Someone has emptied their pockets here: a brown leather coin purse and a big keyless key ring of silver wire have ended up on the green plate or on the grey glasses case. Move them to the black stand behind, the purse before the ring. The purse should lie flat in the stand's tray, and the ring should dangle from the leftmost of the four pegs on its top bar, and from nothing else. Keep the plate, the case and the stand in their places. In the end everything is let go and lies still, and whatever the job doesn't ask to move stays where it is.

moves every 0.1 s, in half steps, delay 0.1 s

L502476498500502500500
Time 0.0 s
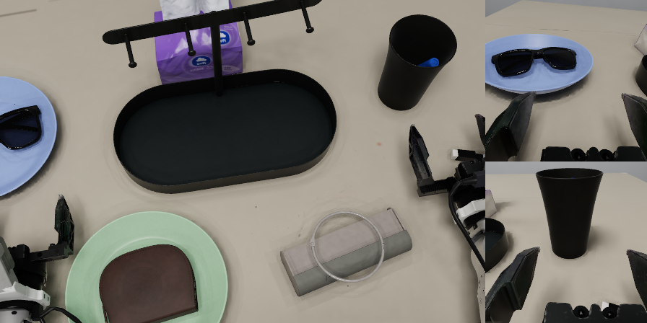C565 R565649335482505598598500518082e569641246 L436654309487512598599492514082e464646224

L503452496498504502500
L512452488491516506500
L518464479484526509500
L527482473480534510500
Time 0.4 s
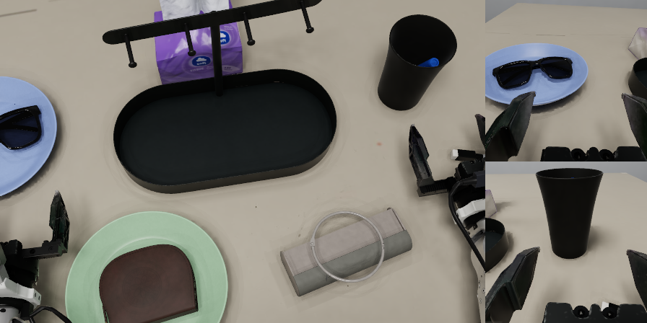C565 R565649335482505598598500518082e569641246 L437648308492515599600496509082e461644223

L530490471480536510500
L530498471477538512500
L530500471477538512500
L530502471477536512500
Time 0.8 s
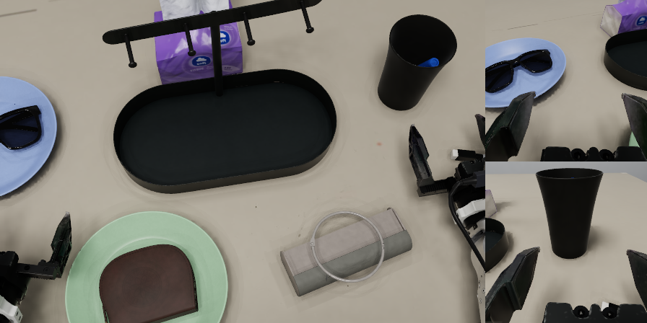C565 R565649335482505598598500518082e569641246 L442646303512528595599504486082e454640219

L528504469477536512500
L526506468477536512500
L524506468479536512500
L524508468479536512500
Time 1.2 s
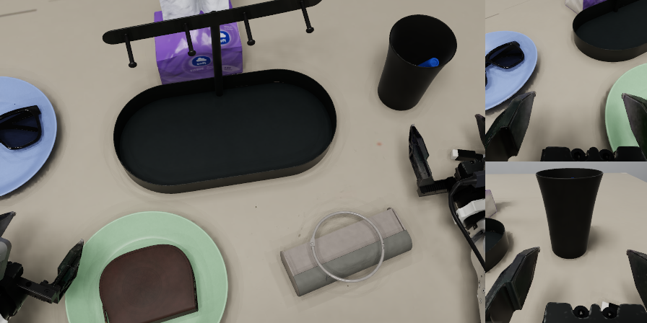C565 R565649335482505598598500518082e569641246 L447647298530543585592509463082e448634217

L522508468477536512500
L520508467477534514500
L520506469479534514500
L520506469479534514500
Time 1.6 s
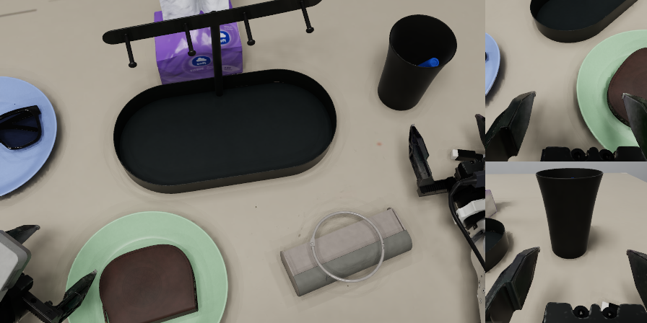C565 R565649335482505598598500518082e569641246 L453649292545557569580509440082e444628217

L520506471479536514500
L518506471479534514500
L516506470479532514500
L506504479486520510500
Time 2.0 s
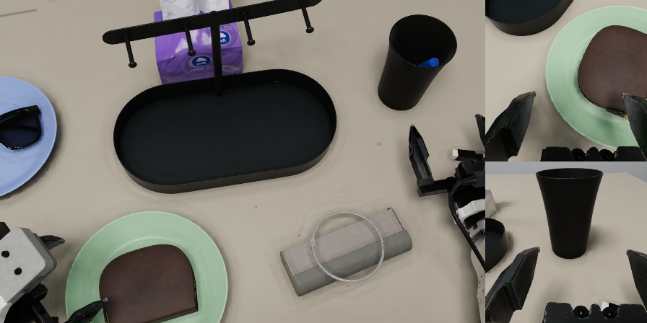C565 R565649335482505598598500518082e569641246 L458650286554569549562506422082e442623220

L505502483488518508500
L505500487490516508500
L502498488490516510500
L500500490492512509500
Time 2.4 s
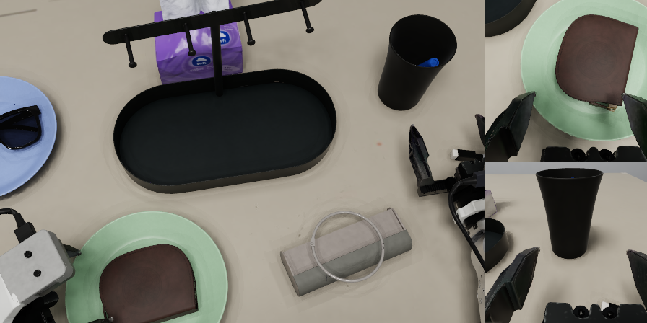C565 R565649335482505598598500518082e569641246 L461652283556575535551502414082e441620222

L500498490493512507500
L500498490495512507500e493476507
L501496492495512507500e492472509
L503496492493510505500
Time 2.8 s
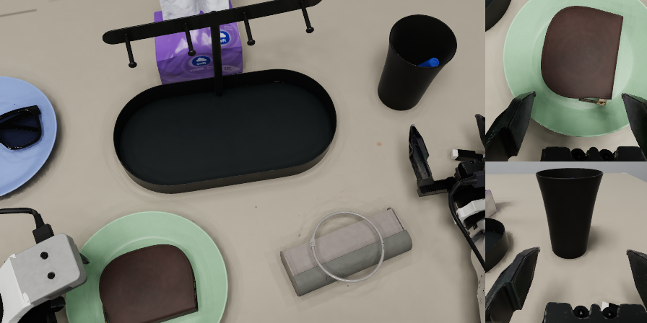C565 R565649335482505598598500518082e569641246 L462653280555580525542500409082e440618223

L502496498496504501500
L496494501
L491492504
L491490506
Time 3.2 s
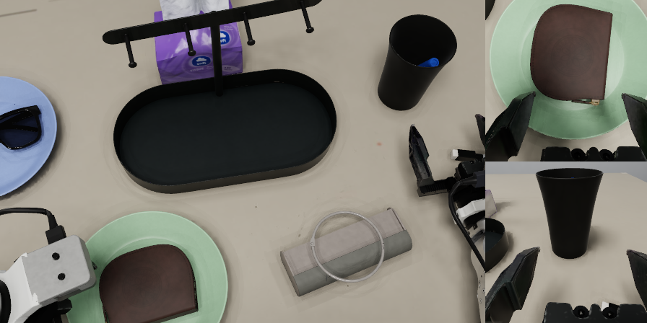C565 R565649335482505598598500518082e569641246 L464653279555581520538497407082e439616224

L491490506
L491490506
L493490507
L495494505
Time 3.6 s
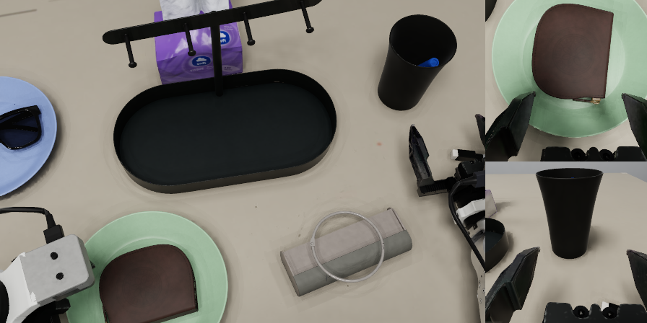C565 R565649335482505598598500518082e569641246 L463653279555581521538498408082e439616224

L498496502
hold
hold
hold
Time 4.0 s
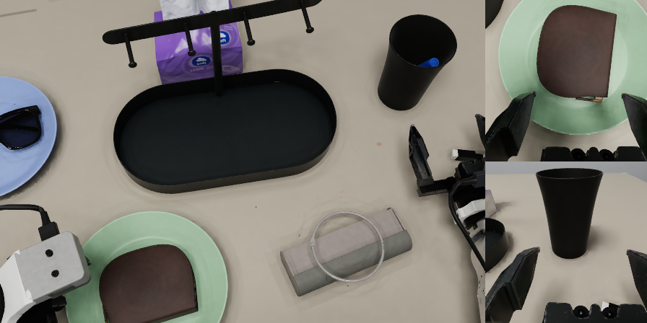C565 R565649335482505598598500518082e569641246 L463652280554581522539499408082e439616224

hold
L502516500500506500500
L503528505500510500500
L505540505500508500500
L507538505
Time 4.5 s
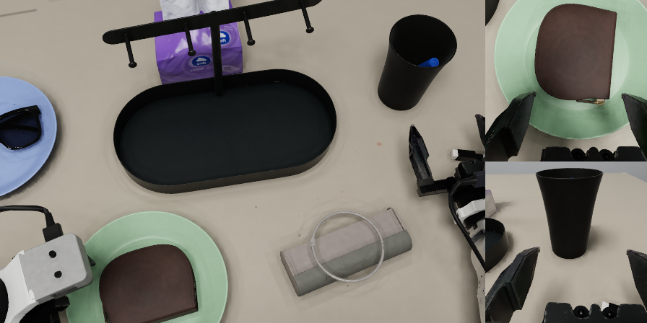C565 R565649335482505598598500518082e569641246 L463654280556580521537498407082e440617225

L508532503
L509526506e501500508
L511520506e501498508
L513514505
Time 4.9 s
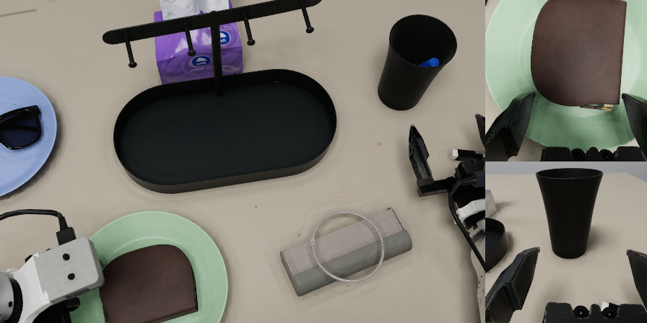C565 R565649335482505598598500518082e569641246 L464659281555581520536499407082e441619226

L515510505
L517506507
L517506507
L515504507
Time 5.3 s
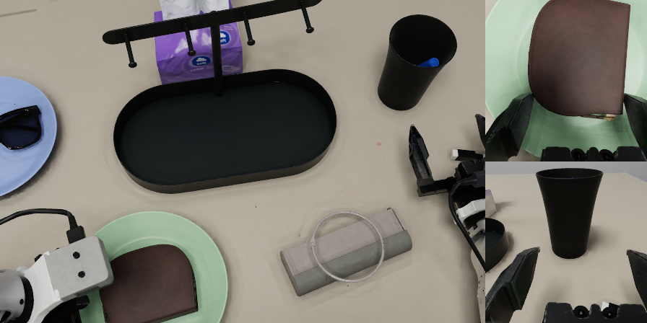C565 R565649335482505598598500518082e569641246 L466661282556581520536498407082e441620227

L509504504
L506502501
L506502501
L506502501
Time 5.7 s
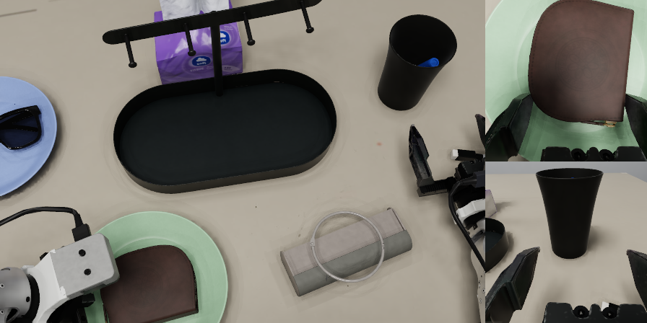C565 R565649335482505598598500518082e569641246 L467661282556581520536498407082e441620228

L504502501
hold
hold
hold
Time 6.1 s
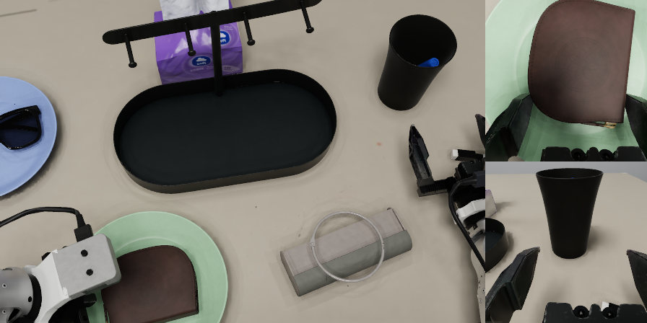C565 R565649335482505598598500518082e569641246 L468662282556581520536498407082e441620228

L502498500500502500485
L502500500500502500485
L500500500500500500490
L500500500500500500493
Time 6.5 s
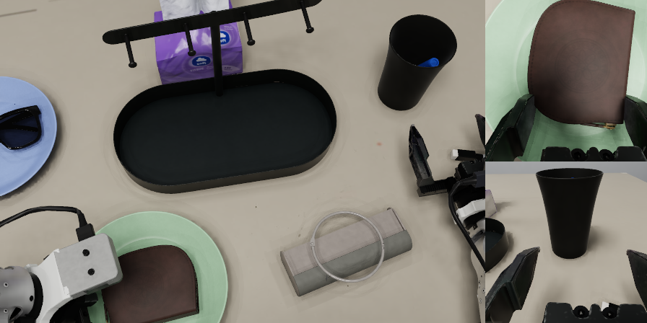C565 R565649335482505598598500518082e569641246 L468661282556581519535498406074e441620228

L498500500500500500493
L498500500500500500494
L498500500500500500504
hold
hold
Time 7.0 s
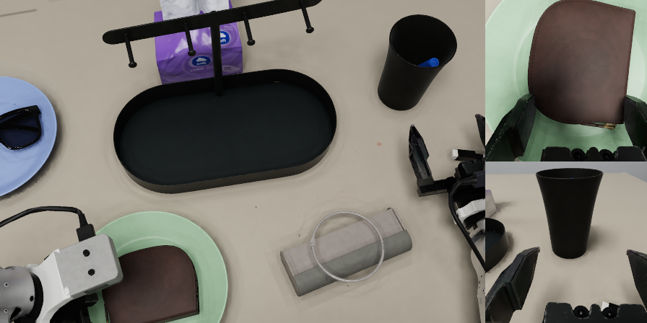C565 R565649335482505598598500518082e569641246 L468661282556581519535498406074e441620228

hold
L501476504
L502452509
L509434526500488500500
L515432539500476498500
L519456550498464498500
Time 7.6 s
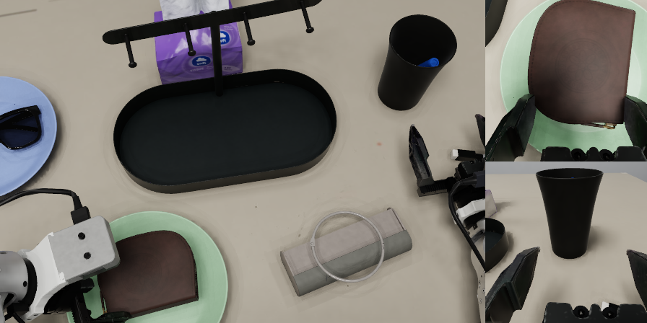C565 R565649335482505598598500518082e569641246 L468653286554581522538500408074e441618231

L520482555496458497500
L520500557496454499500
L516504558496454501500
L514504557496454501500
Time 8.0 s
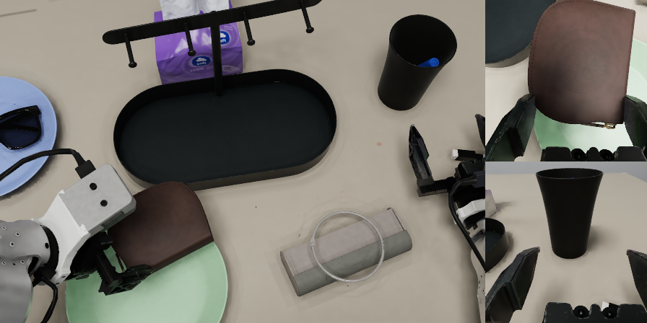C565 R565649335482505598598500518082e569641246 L472649296548580535560499420074e444618238

L509504559498452502500
L507506558497452504500
L507502560499452504500
L507500562499452504500
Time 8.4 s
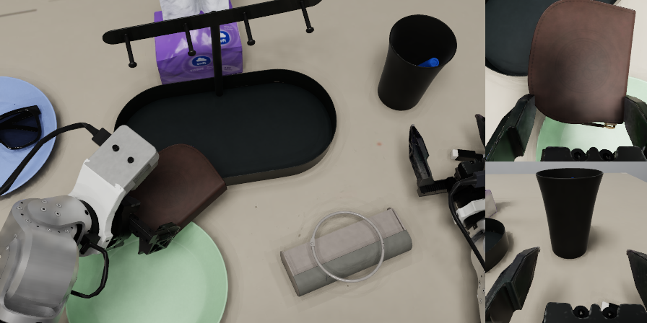C565 R565649335482505598598500518082e569641246 L476650307538581545579497438074e451621248

L505500560497450504500
L505498562499450504500
L503498560499452504500
L501500559499452504500
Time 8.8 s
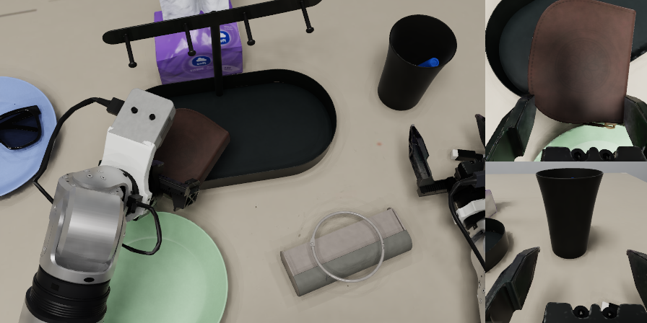C565 R565649335482505598598500518082e569641246 L480650318524581553593497463073e463623257

L501502559499454506500
L499502538499470506500
L495514526501482506500
L496520522505488507500
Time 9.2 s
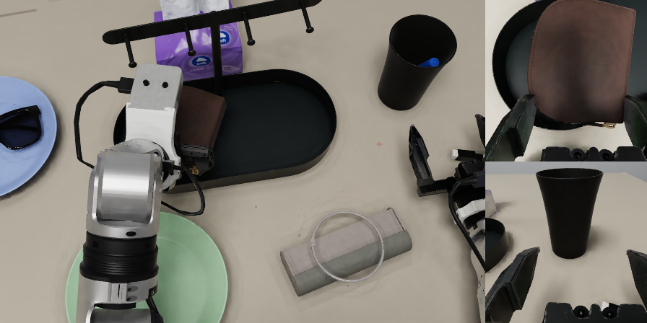C565 R565649335482505598598500518082e569641246 L481652325512583555599496485073e475621263

L508520524505492505500
L503512517505496507500
L504510511503500507500
L506504511505502505500
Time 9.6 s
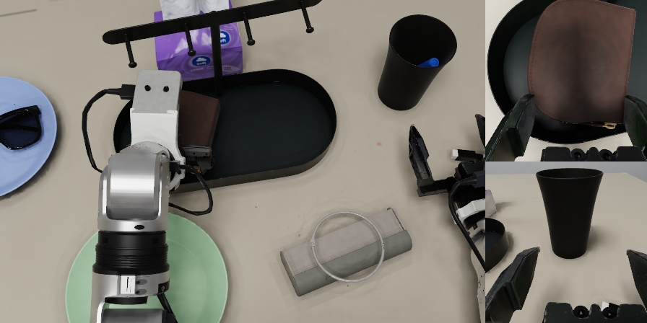C565 R565649335482505598598500518082e569641246 L480657327507583555600496493073e478622263

L509508508505504505500
L507506507505504505500
L506504509505504507500e496500499
L508504510505504507500
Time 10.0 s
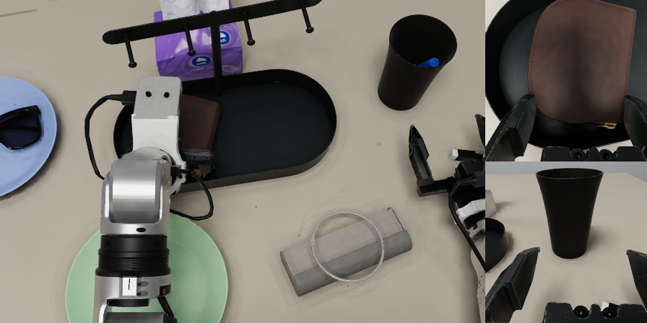C565 R565649335482505598598500518082e569641246 L480660328506583556600496494073e478623262

L513504508503506505500
L513498508503506505500
L511494506503506505500
L509492504503504505500
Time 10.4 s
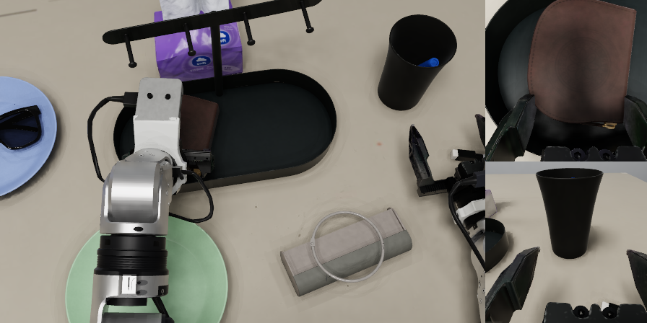C565 R565649335482505598598500518082e569641246 L480662329506583556600497494073e477623262

L509492504503504505500
L509492504503504505500
L509492504501506504500
L509492504
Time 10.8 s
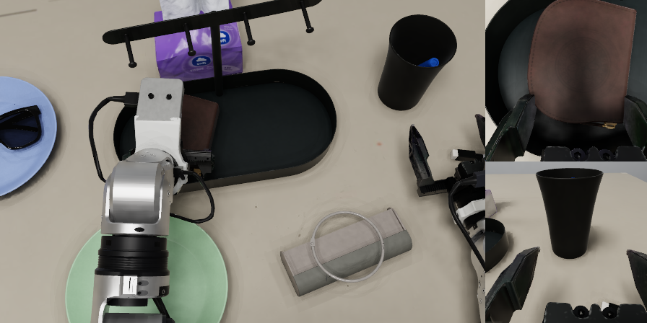C565 R565649335482505598598500518082e569641246 L480662329505582556600498494073e477623262

L506494503
L502494502
L502494502
L502494502
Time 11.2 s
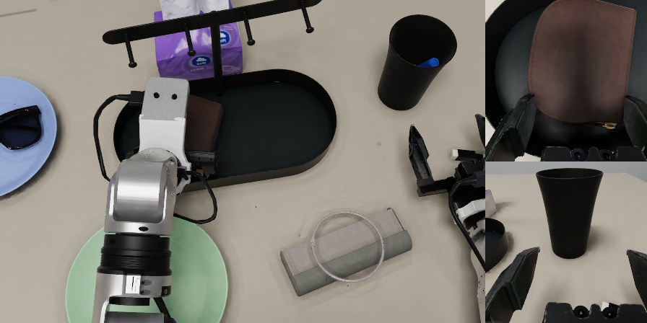C565 R565649335482505598598500518082e569641246 L481662329505583556600499492073e478623262

hold
hold
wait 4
L500500500500500500514
L500500500500500500509
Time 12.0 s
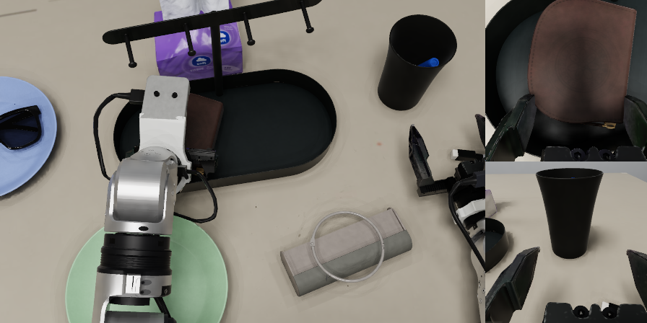C565 R565649335482505598598500518082e569641246 L481661329505582557600499492075e478623262

L500500500500500500505
hold
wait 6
L498490491
L497480481
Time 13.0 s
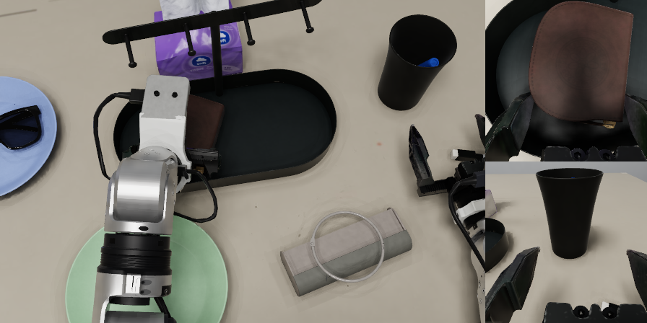C565 R565649335482505598598500518082e569641246 L481661329505582557600499492081e478623262

L496456465506500499500
L492440454510498500500
L513432450508510501500
L536434448499524504500
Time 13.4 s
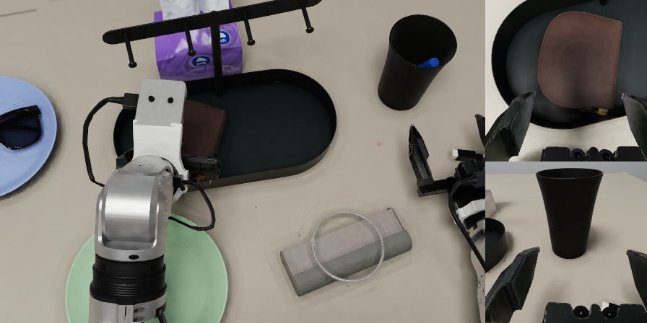C565 R565649335482505598598500518082e569641246 L480652324505580560600500492081e475626260

L577460447487542502500
L601474452482550501500
L592496456479548502500
L576510461479542506500
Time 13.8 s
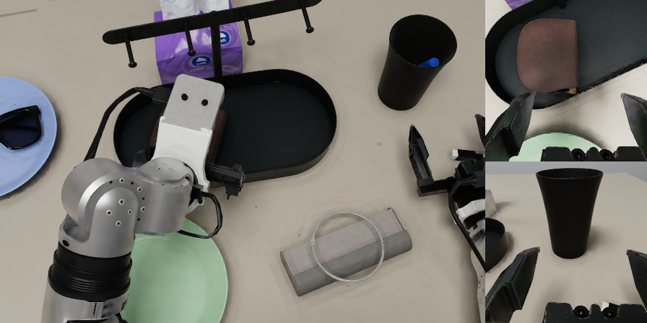C565 R565649335482505598598500518082e569641246 L491644317514582556595504469081e468619261

L569516466480540507500
L569516468480540507500
L567518468480540509500
L560518471482536511500
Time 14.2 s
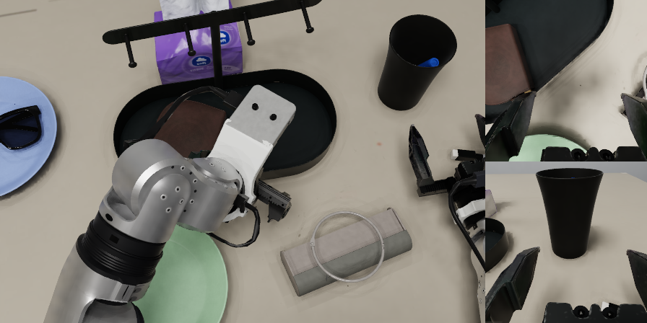C565 R565649335482505598598500518082e569641246 L504644311524587543585503447081e471614264

L536516482487522506500e512464510
L531514487489518504500e511464508
L535514486489518502500
L537512485489518502500
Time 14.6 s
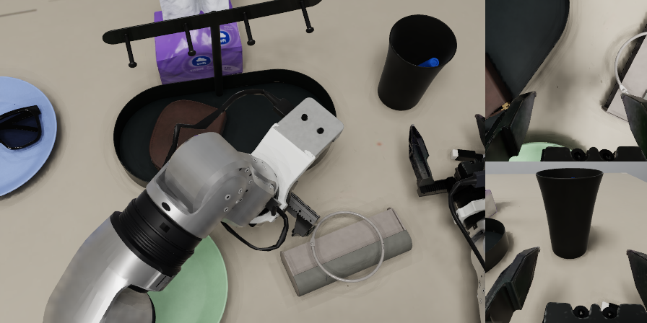C565 R565649335482505598598500518082e569641246 L514646307526592530571504430081e475606267

L526508493492512501500
L519504497494508501500
L516504499496508499500
L514502499496506499500e512478502
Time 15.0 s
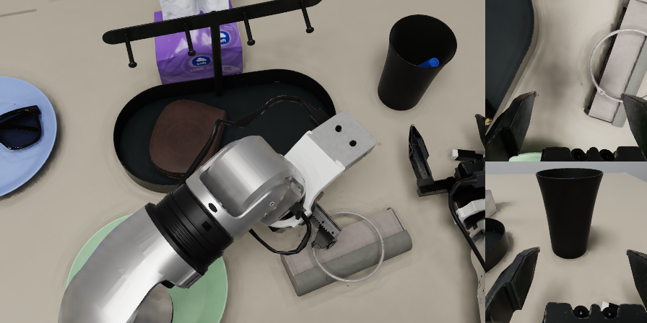C565 R565649335482505598598500518082e569641246 L519648304527594523563501423081e479603268

L514500501498504500500e510476500
L517502497494504497500
L515504497494504497500
L512500500496504497500
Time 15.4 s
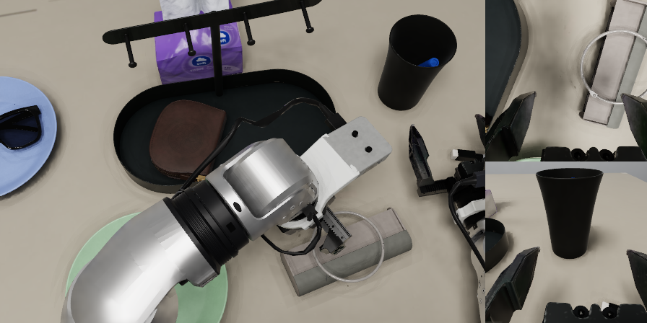C565 R565649335482505598598500518082e569641246 L522648303526595520558501418081e481599268

L507496505
L502496509
L501496508
L501496508
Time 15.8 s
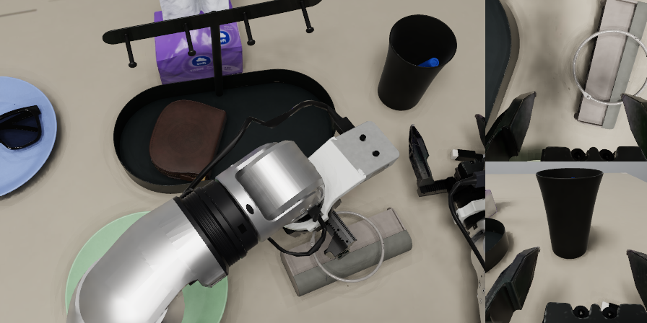C565 R565649335482505598598500518082e569641246 L523649302526595517555500417081e482599268

L501494508
L501494508501496496500
L501496506
L501498504
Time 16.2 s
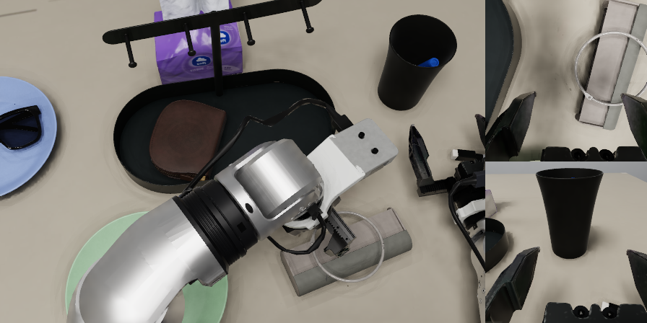C565 R565649335482505598598500518082e569641246 L523648303527595518556500417081e482599268

hold
hold
hold
hold
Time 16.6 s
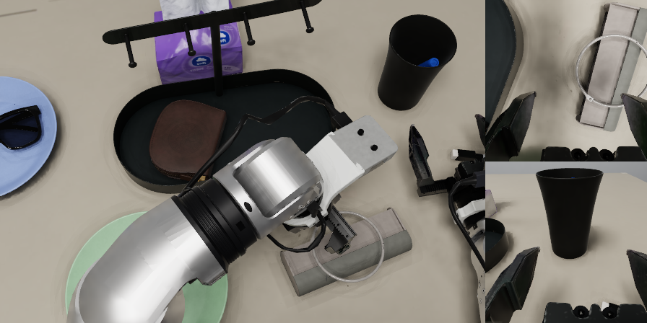C565 R565649335482505598598500518082e569641246 L523648303528594518557500418081e483599268

L502504500498498502460
L506510503496498501460
L507516505496500501460
L506518509500500502471
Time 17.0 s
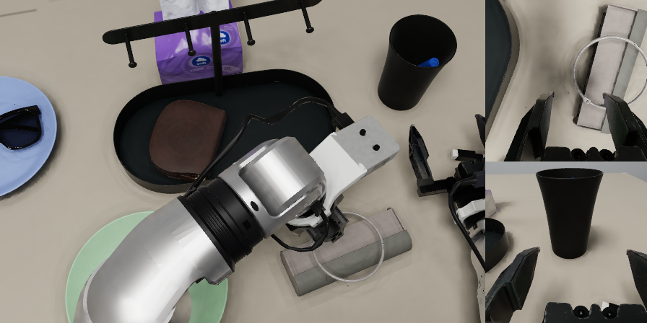C565 R565649335482505598598500518082e569641246 L524649303528595516557497418040e484599268

L508522512502500502484
L508526512502500500495
L503522507
L501520506
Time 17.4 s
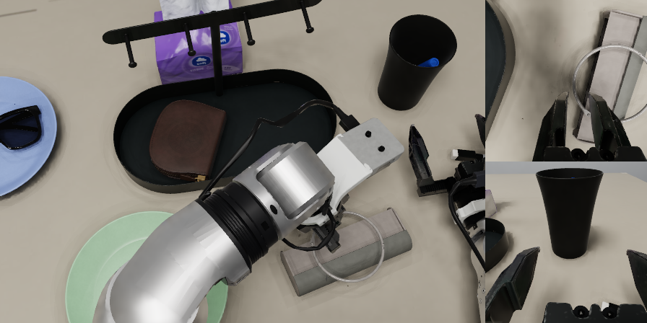C565 R565649335482505598598500518082e569641246 L526653305528595516557497418019e487601268

L503520505
L503520505
L499514504
L499514504
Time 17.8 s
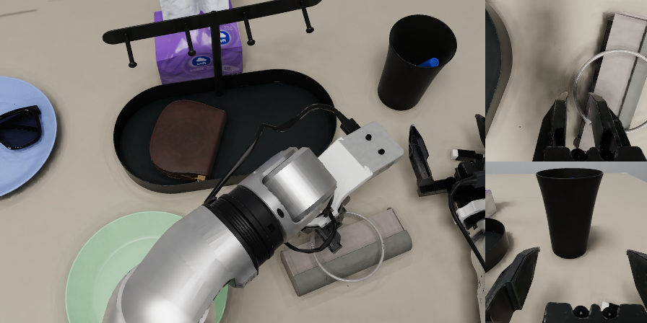C565 R565649335482505598598500518082e569641246 L527656305529594517557497418018e489602268

L502516502
L502518502
L499516504
L498510502
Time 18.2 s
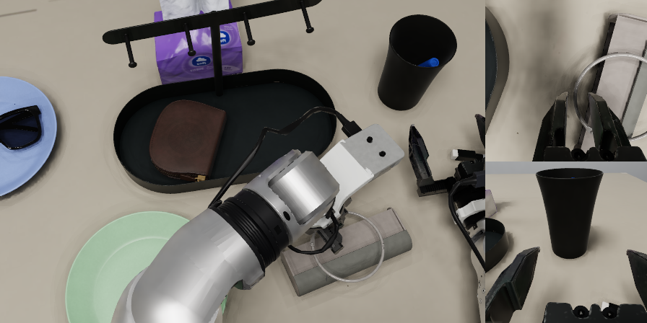C565 R565649335482505598598500518082e569641246 L528658306529594517557497418018e490603267

L496506501
L496504499
L496504499
L496504499
L496504499
L496502501
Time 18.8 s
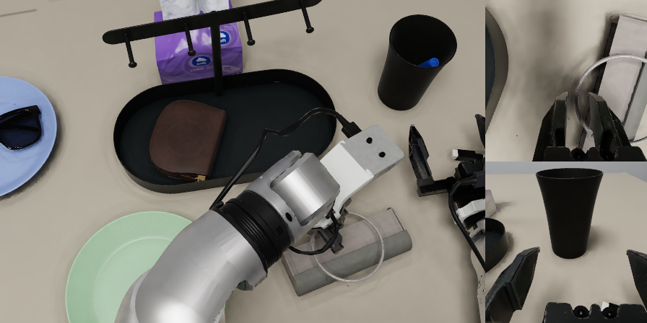C565 R565649335482505598598500518082e569641246 L528659306529594517557497418018e491604267

hold
hold
hold
hold
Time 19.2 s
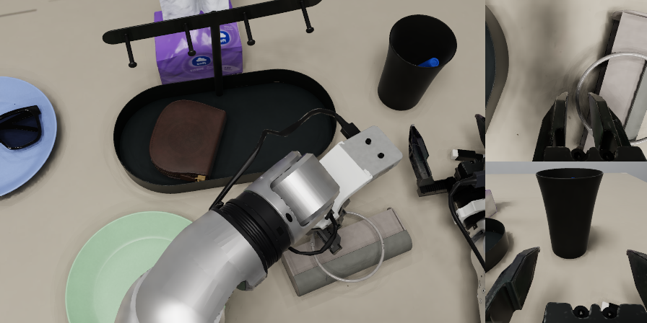C565 R565649335482505598598500518082e569641246 L528659306528595517557498418018e491604267

L500500500500500500481
L500500500500500500481
L500500500500500500495
hold
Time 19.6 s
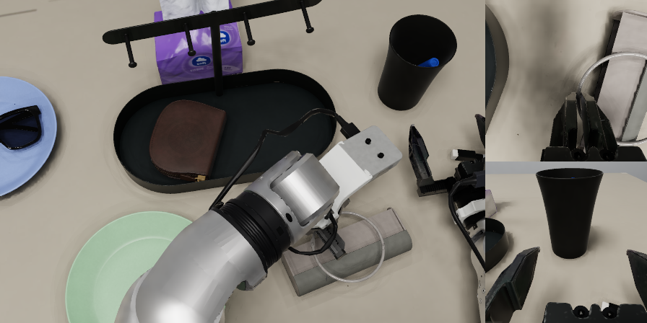C565 R565649335482505598598500518082e569641246 L528659306528595517557498418004e490604267

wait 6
L491478502508496499497
L483456505514492499497
L475432502521488494497
L475424502526488491497
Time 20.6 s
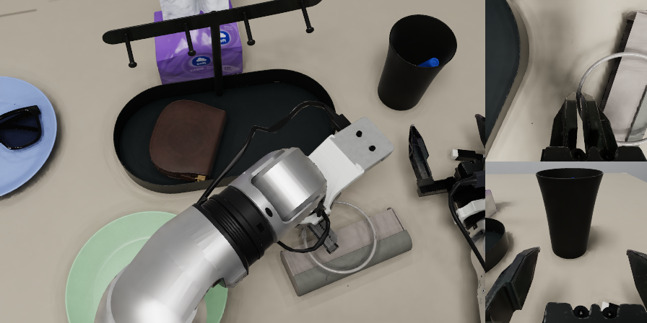C565 R565649335482505598598500518082e569641246 L524654308526593525561504421004e485603268

L467432504531486487497
L464444506535486488497
L460454509537484487497
L459458511539484487497
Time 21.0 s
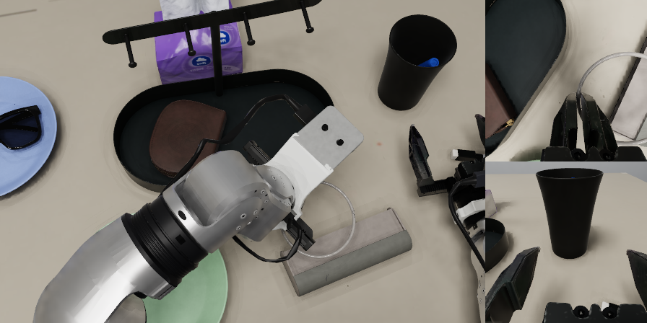C565 R565649335482505598598500518082e569641246 L515646310525586545570516430004e472606266

L459458515541484487497
L458458517541484487497
L456458516543484488497
L452458519543482488497
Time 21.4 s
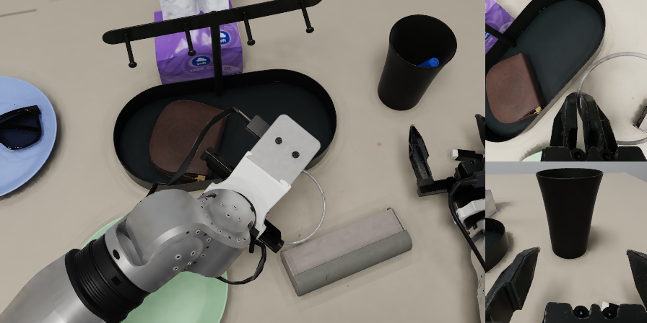C565 R565649335482505598598500518082e569641246 L505642312523573565578526443004e461612260

L451456521545482488497
L449454521545480488497
L447454521545480490497
L447452521545480490497
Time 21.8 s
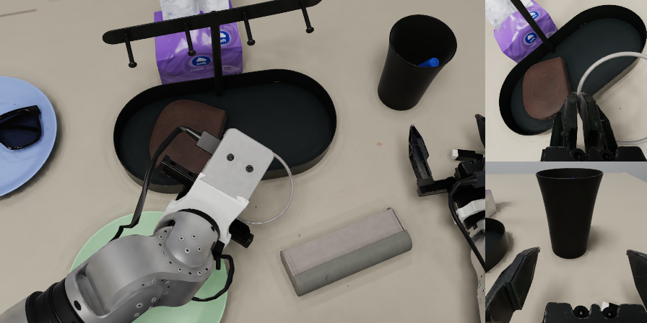C565 R565649335482505598598500518082e569641246 L495638315517555582586533460004e453616253

L445452522545480490497
L443454520547480490497
L443454520547480490497
L444452518547480490497
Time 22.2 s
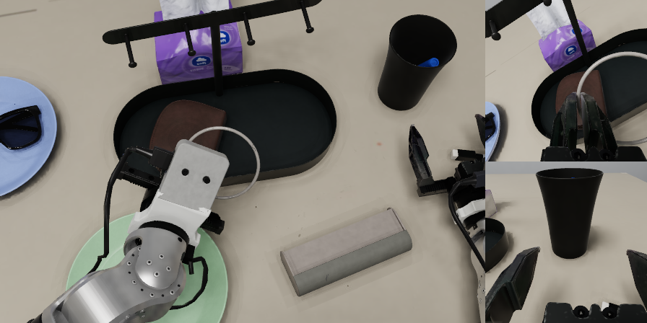C565 R565649335482505598598500518082e569641246 L485633318507534594591535480004e449620246

L441450520547480490497
L438454517545478490497
L457464512532486494497
L464466510527488495497
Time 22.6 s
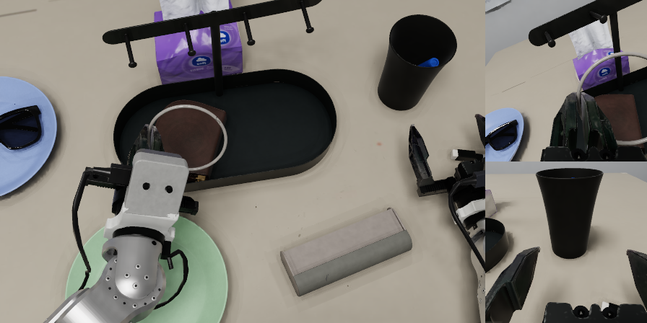C565 R565649335482505598598500518082e569641246 L475628321497511599594533499004e448624241

L466470508525488495497
L464474508525488495497
L471478505521490496497
L475480503517490497497
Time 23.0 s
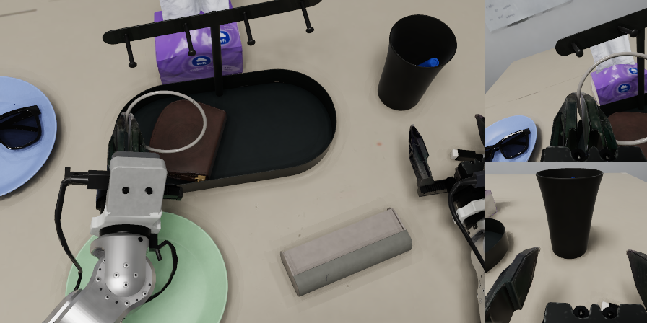C565 R565649335482505598598500518082e569641246 L470625323491498600595530510004e448626240

L479482502515492497497
L479482502515492497497
L480484500513494496497
L480484500513494496497
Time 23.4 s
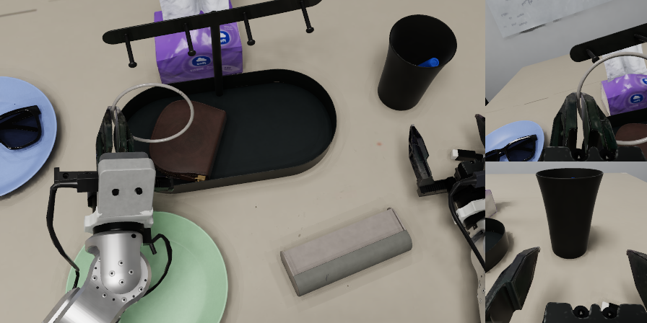C565 R565649335482505598598500518082e569641246 L467624324486491599595528516004e449627240

L480484500513494496497
L486488501511496498497
L492490499506498499497
L496492497
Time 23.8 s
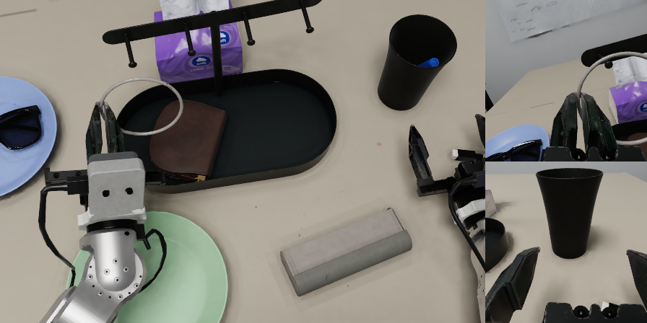C565 R565649335482505598598500518082e569641246 L464622325483486598594526520004e450628240

L498492498
L498492498
L498492498
L498494498
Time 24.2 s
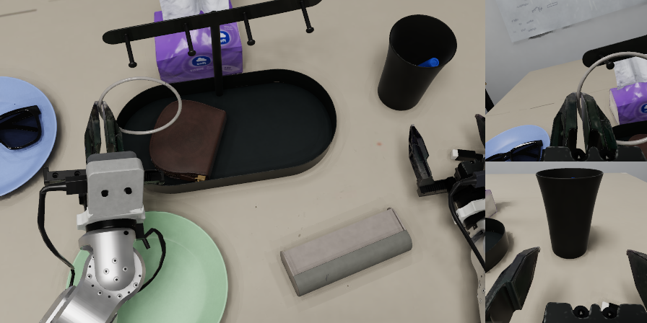C565 R565649335482505598598500518082e569641246 L464622325483485597594526520004e450628240

L498496498
hold
hold
hold
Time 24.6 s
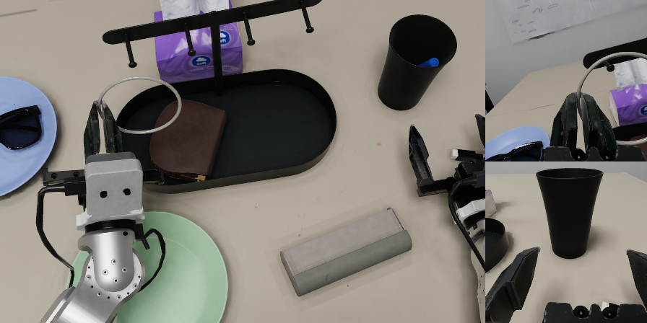C565 R565649335482505598598500518082e569641246 L464622324483485597595525520004e450628239

hold
L497500518502496498497
L495502538502494498497
L491504549
L488504544
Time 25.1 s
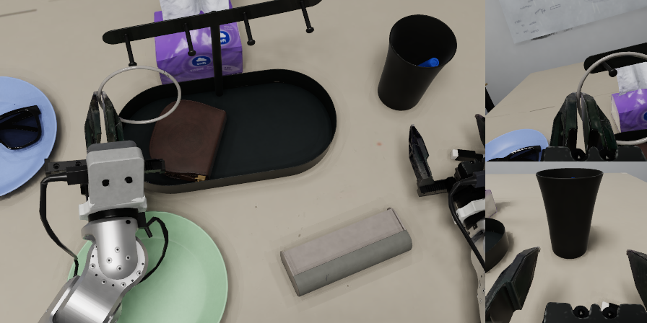C565 R565649335482505598598500518082e569641246 L463621328481483597594524522004e452629242

L489506535
L493508529
L498508524
L500506520
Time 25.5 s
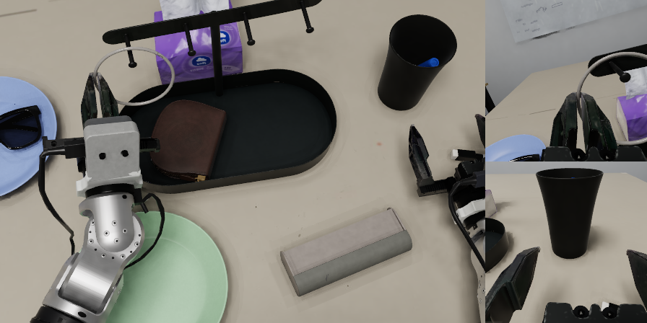C565 R565649335482505598598500518082e569641246 L461622334480484597594525523004e455628247

L501504518
L504502513
L505506507
L508510503
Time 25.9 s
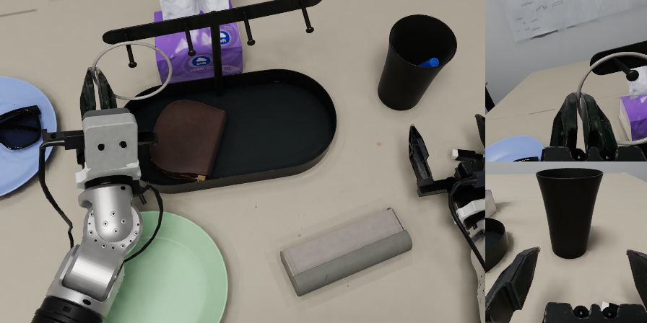C565 R565649335482505598598500518082e569641246 L460624336480484597594525524004e457628248

L508512503
L506510503
L506506503
L508504501
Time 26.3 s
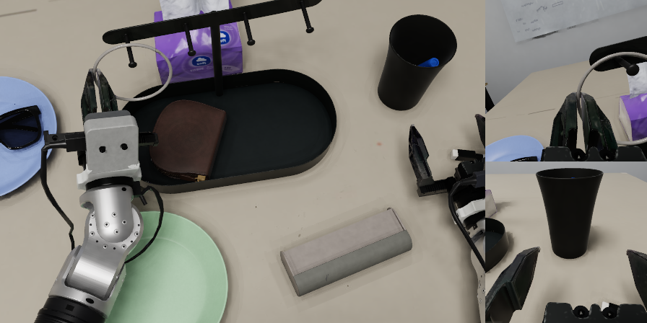C565 R565649335482505598598500518082e569641246 L460625337480483596594525524004e458629249

L508504501
L508502501
L508502501
L506502501
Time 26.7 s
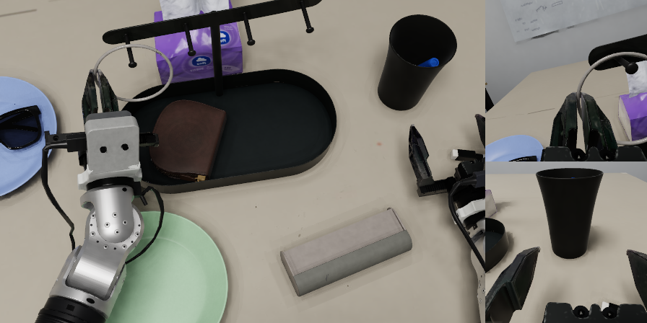C565 R565649335482505598598500518082e569641246 L460625337480484597594525524004e458629249

L504500501
hold
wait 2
L502500500500500500522
L500500500500500500522
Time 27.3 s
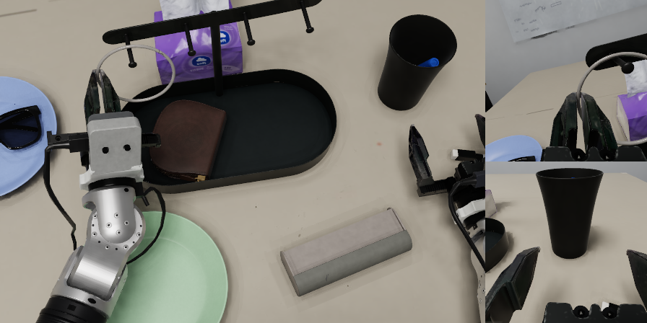C565 R565649335482505598598500518082e569641246 L461625337481484597594525523007e458629249

L500500500502500500515
hold
hold
hold
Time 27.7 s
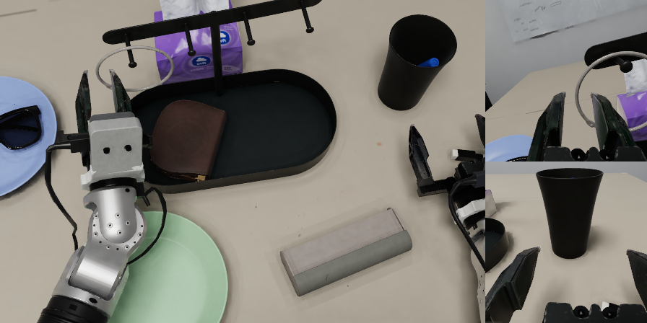C565 R565649335482505598598500518082e569641246 L461626337481483597594525523024e458629249

hold
L504502476
L510504457
L515502454
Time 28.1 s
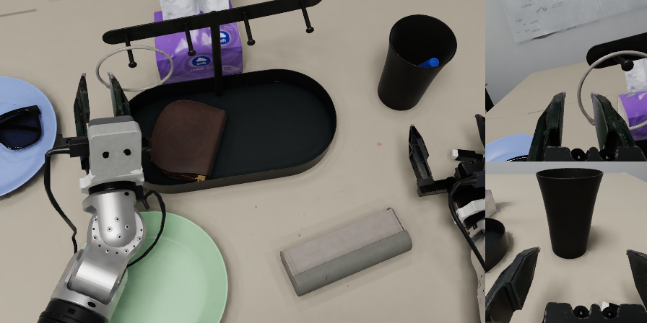C565 R565649335482505598598500518082e569641246 L461626335480483596594525524024e457629247

L516500460
L511502465
L508504469
L505504474
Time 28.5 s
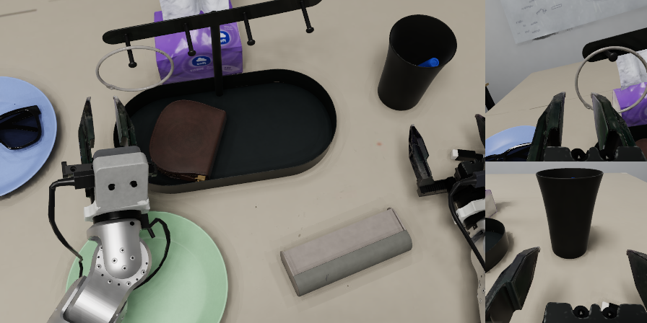C565 R565649335482505598598500518082e569641246 L463626328481482597594525523024e453631242

L504504478
L502504480
L501506482
L501506482
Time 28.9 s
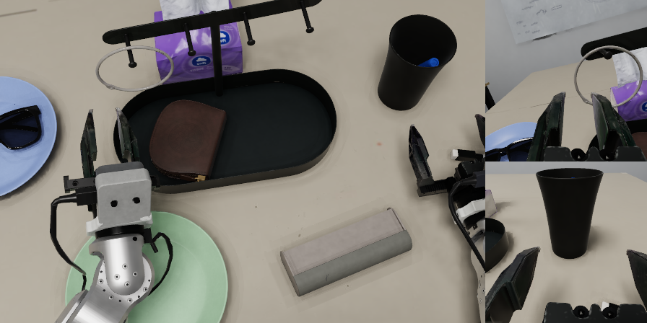C565 R565649335482505598598500518082e569641246 L464626324481482597594525523024e452631239

L501506482
L500506488
L499504494
L496504497
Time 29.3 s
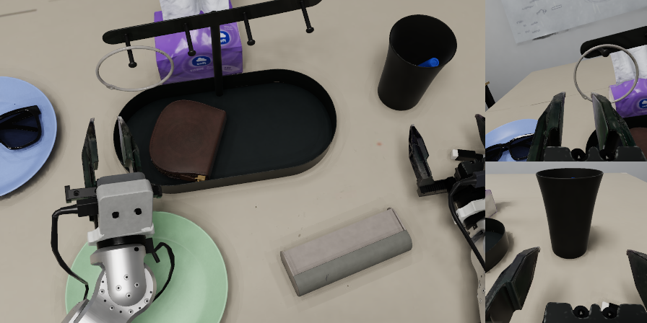C565 R565649335482505598598500518082e569641246 L465626322481482597594524523024e451631238

L496506497
L496506497
L496506497
L498504498
hold
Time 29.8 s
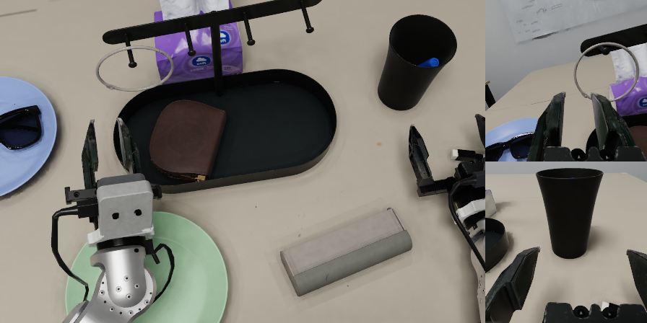C565 R565649335482505598598500518082e569641246 L465626322481483597594525523024e451631238

hold
hold
hold
hold
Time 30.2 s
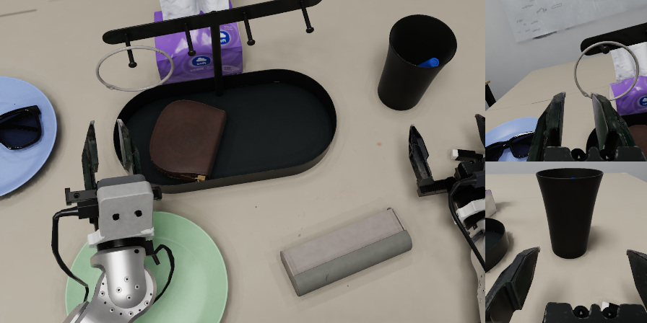C565 R565649335482505598598500518082e569641246 L465627322481483597594525523024e451631238

hold
hold
hold
hold
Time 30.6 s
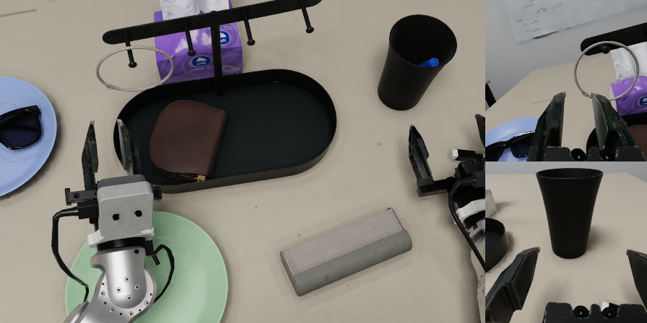C565 R565649335482505598598500518082e569641246 L465627321481483597594525523024e451631238

hold
hold
hold
hold
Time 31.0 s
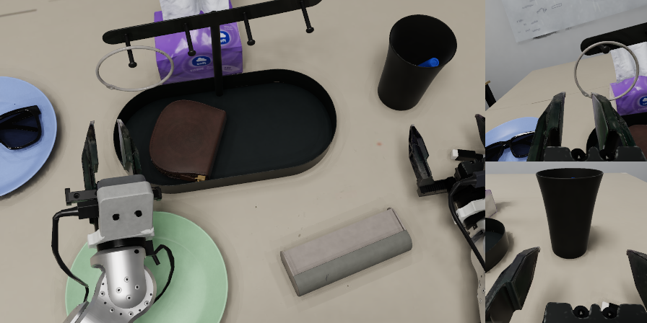C565 R565649335482505598598500518082e569641246 L465627321481483597594525523024e451631238

done
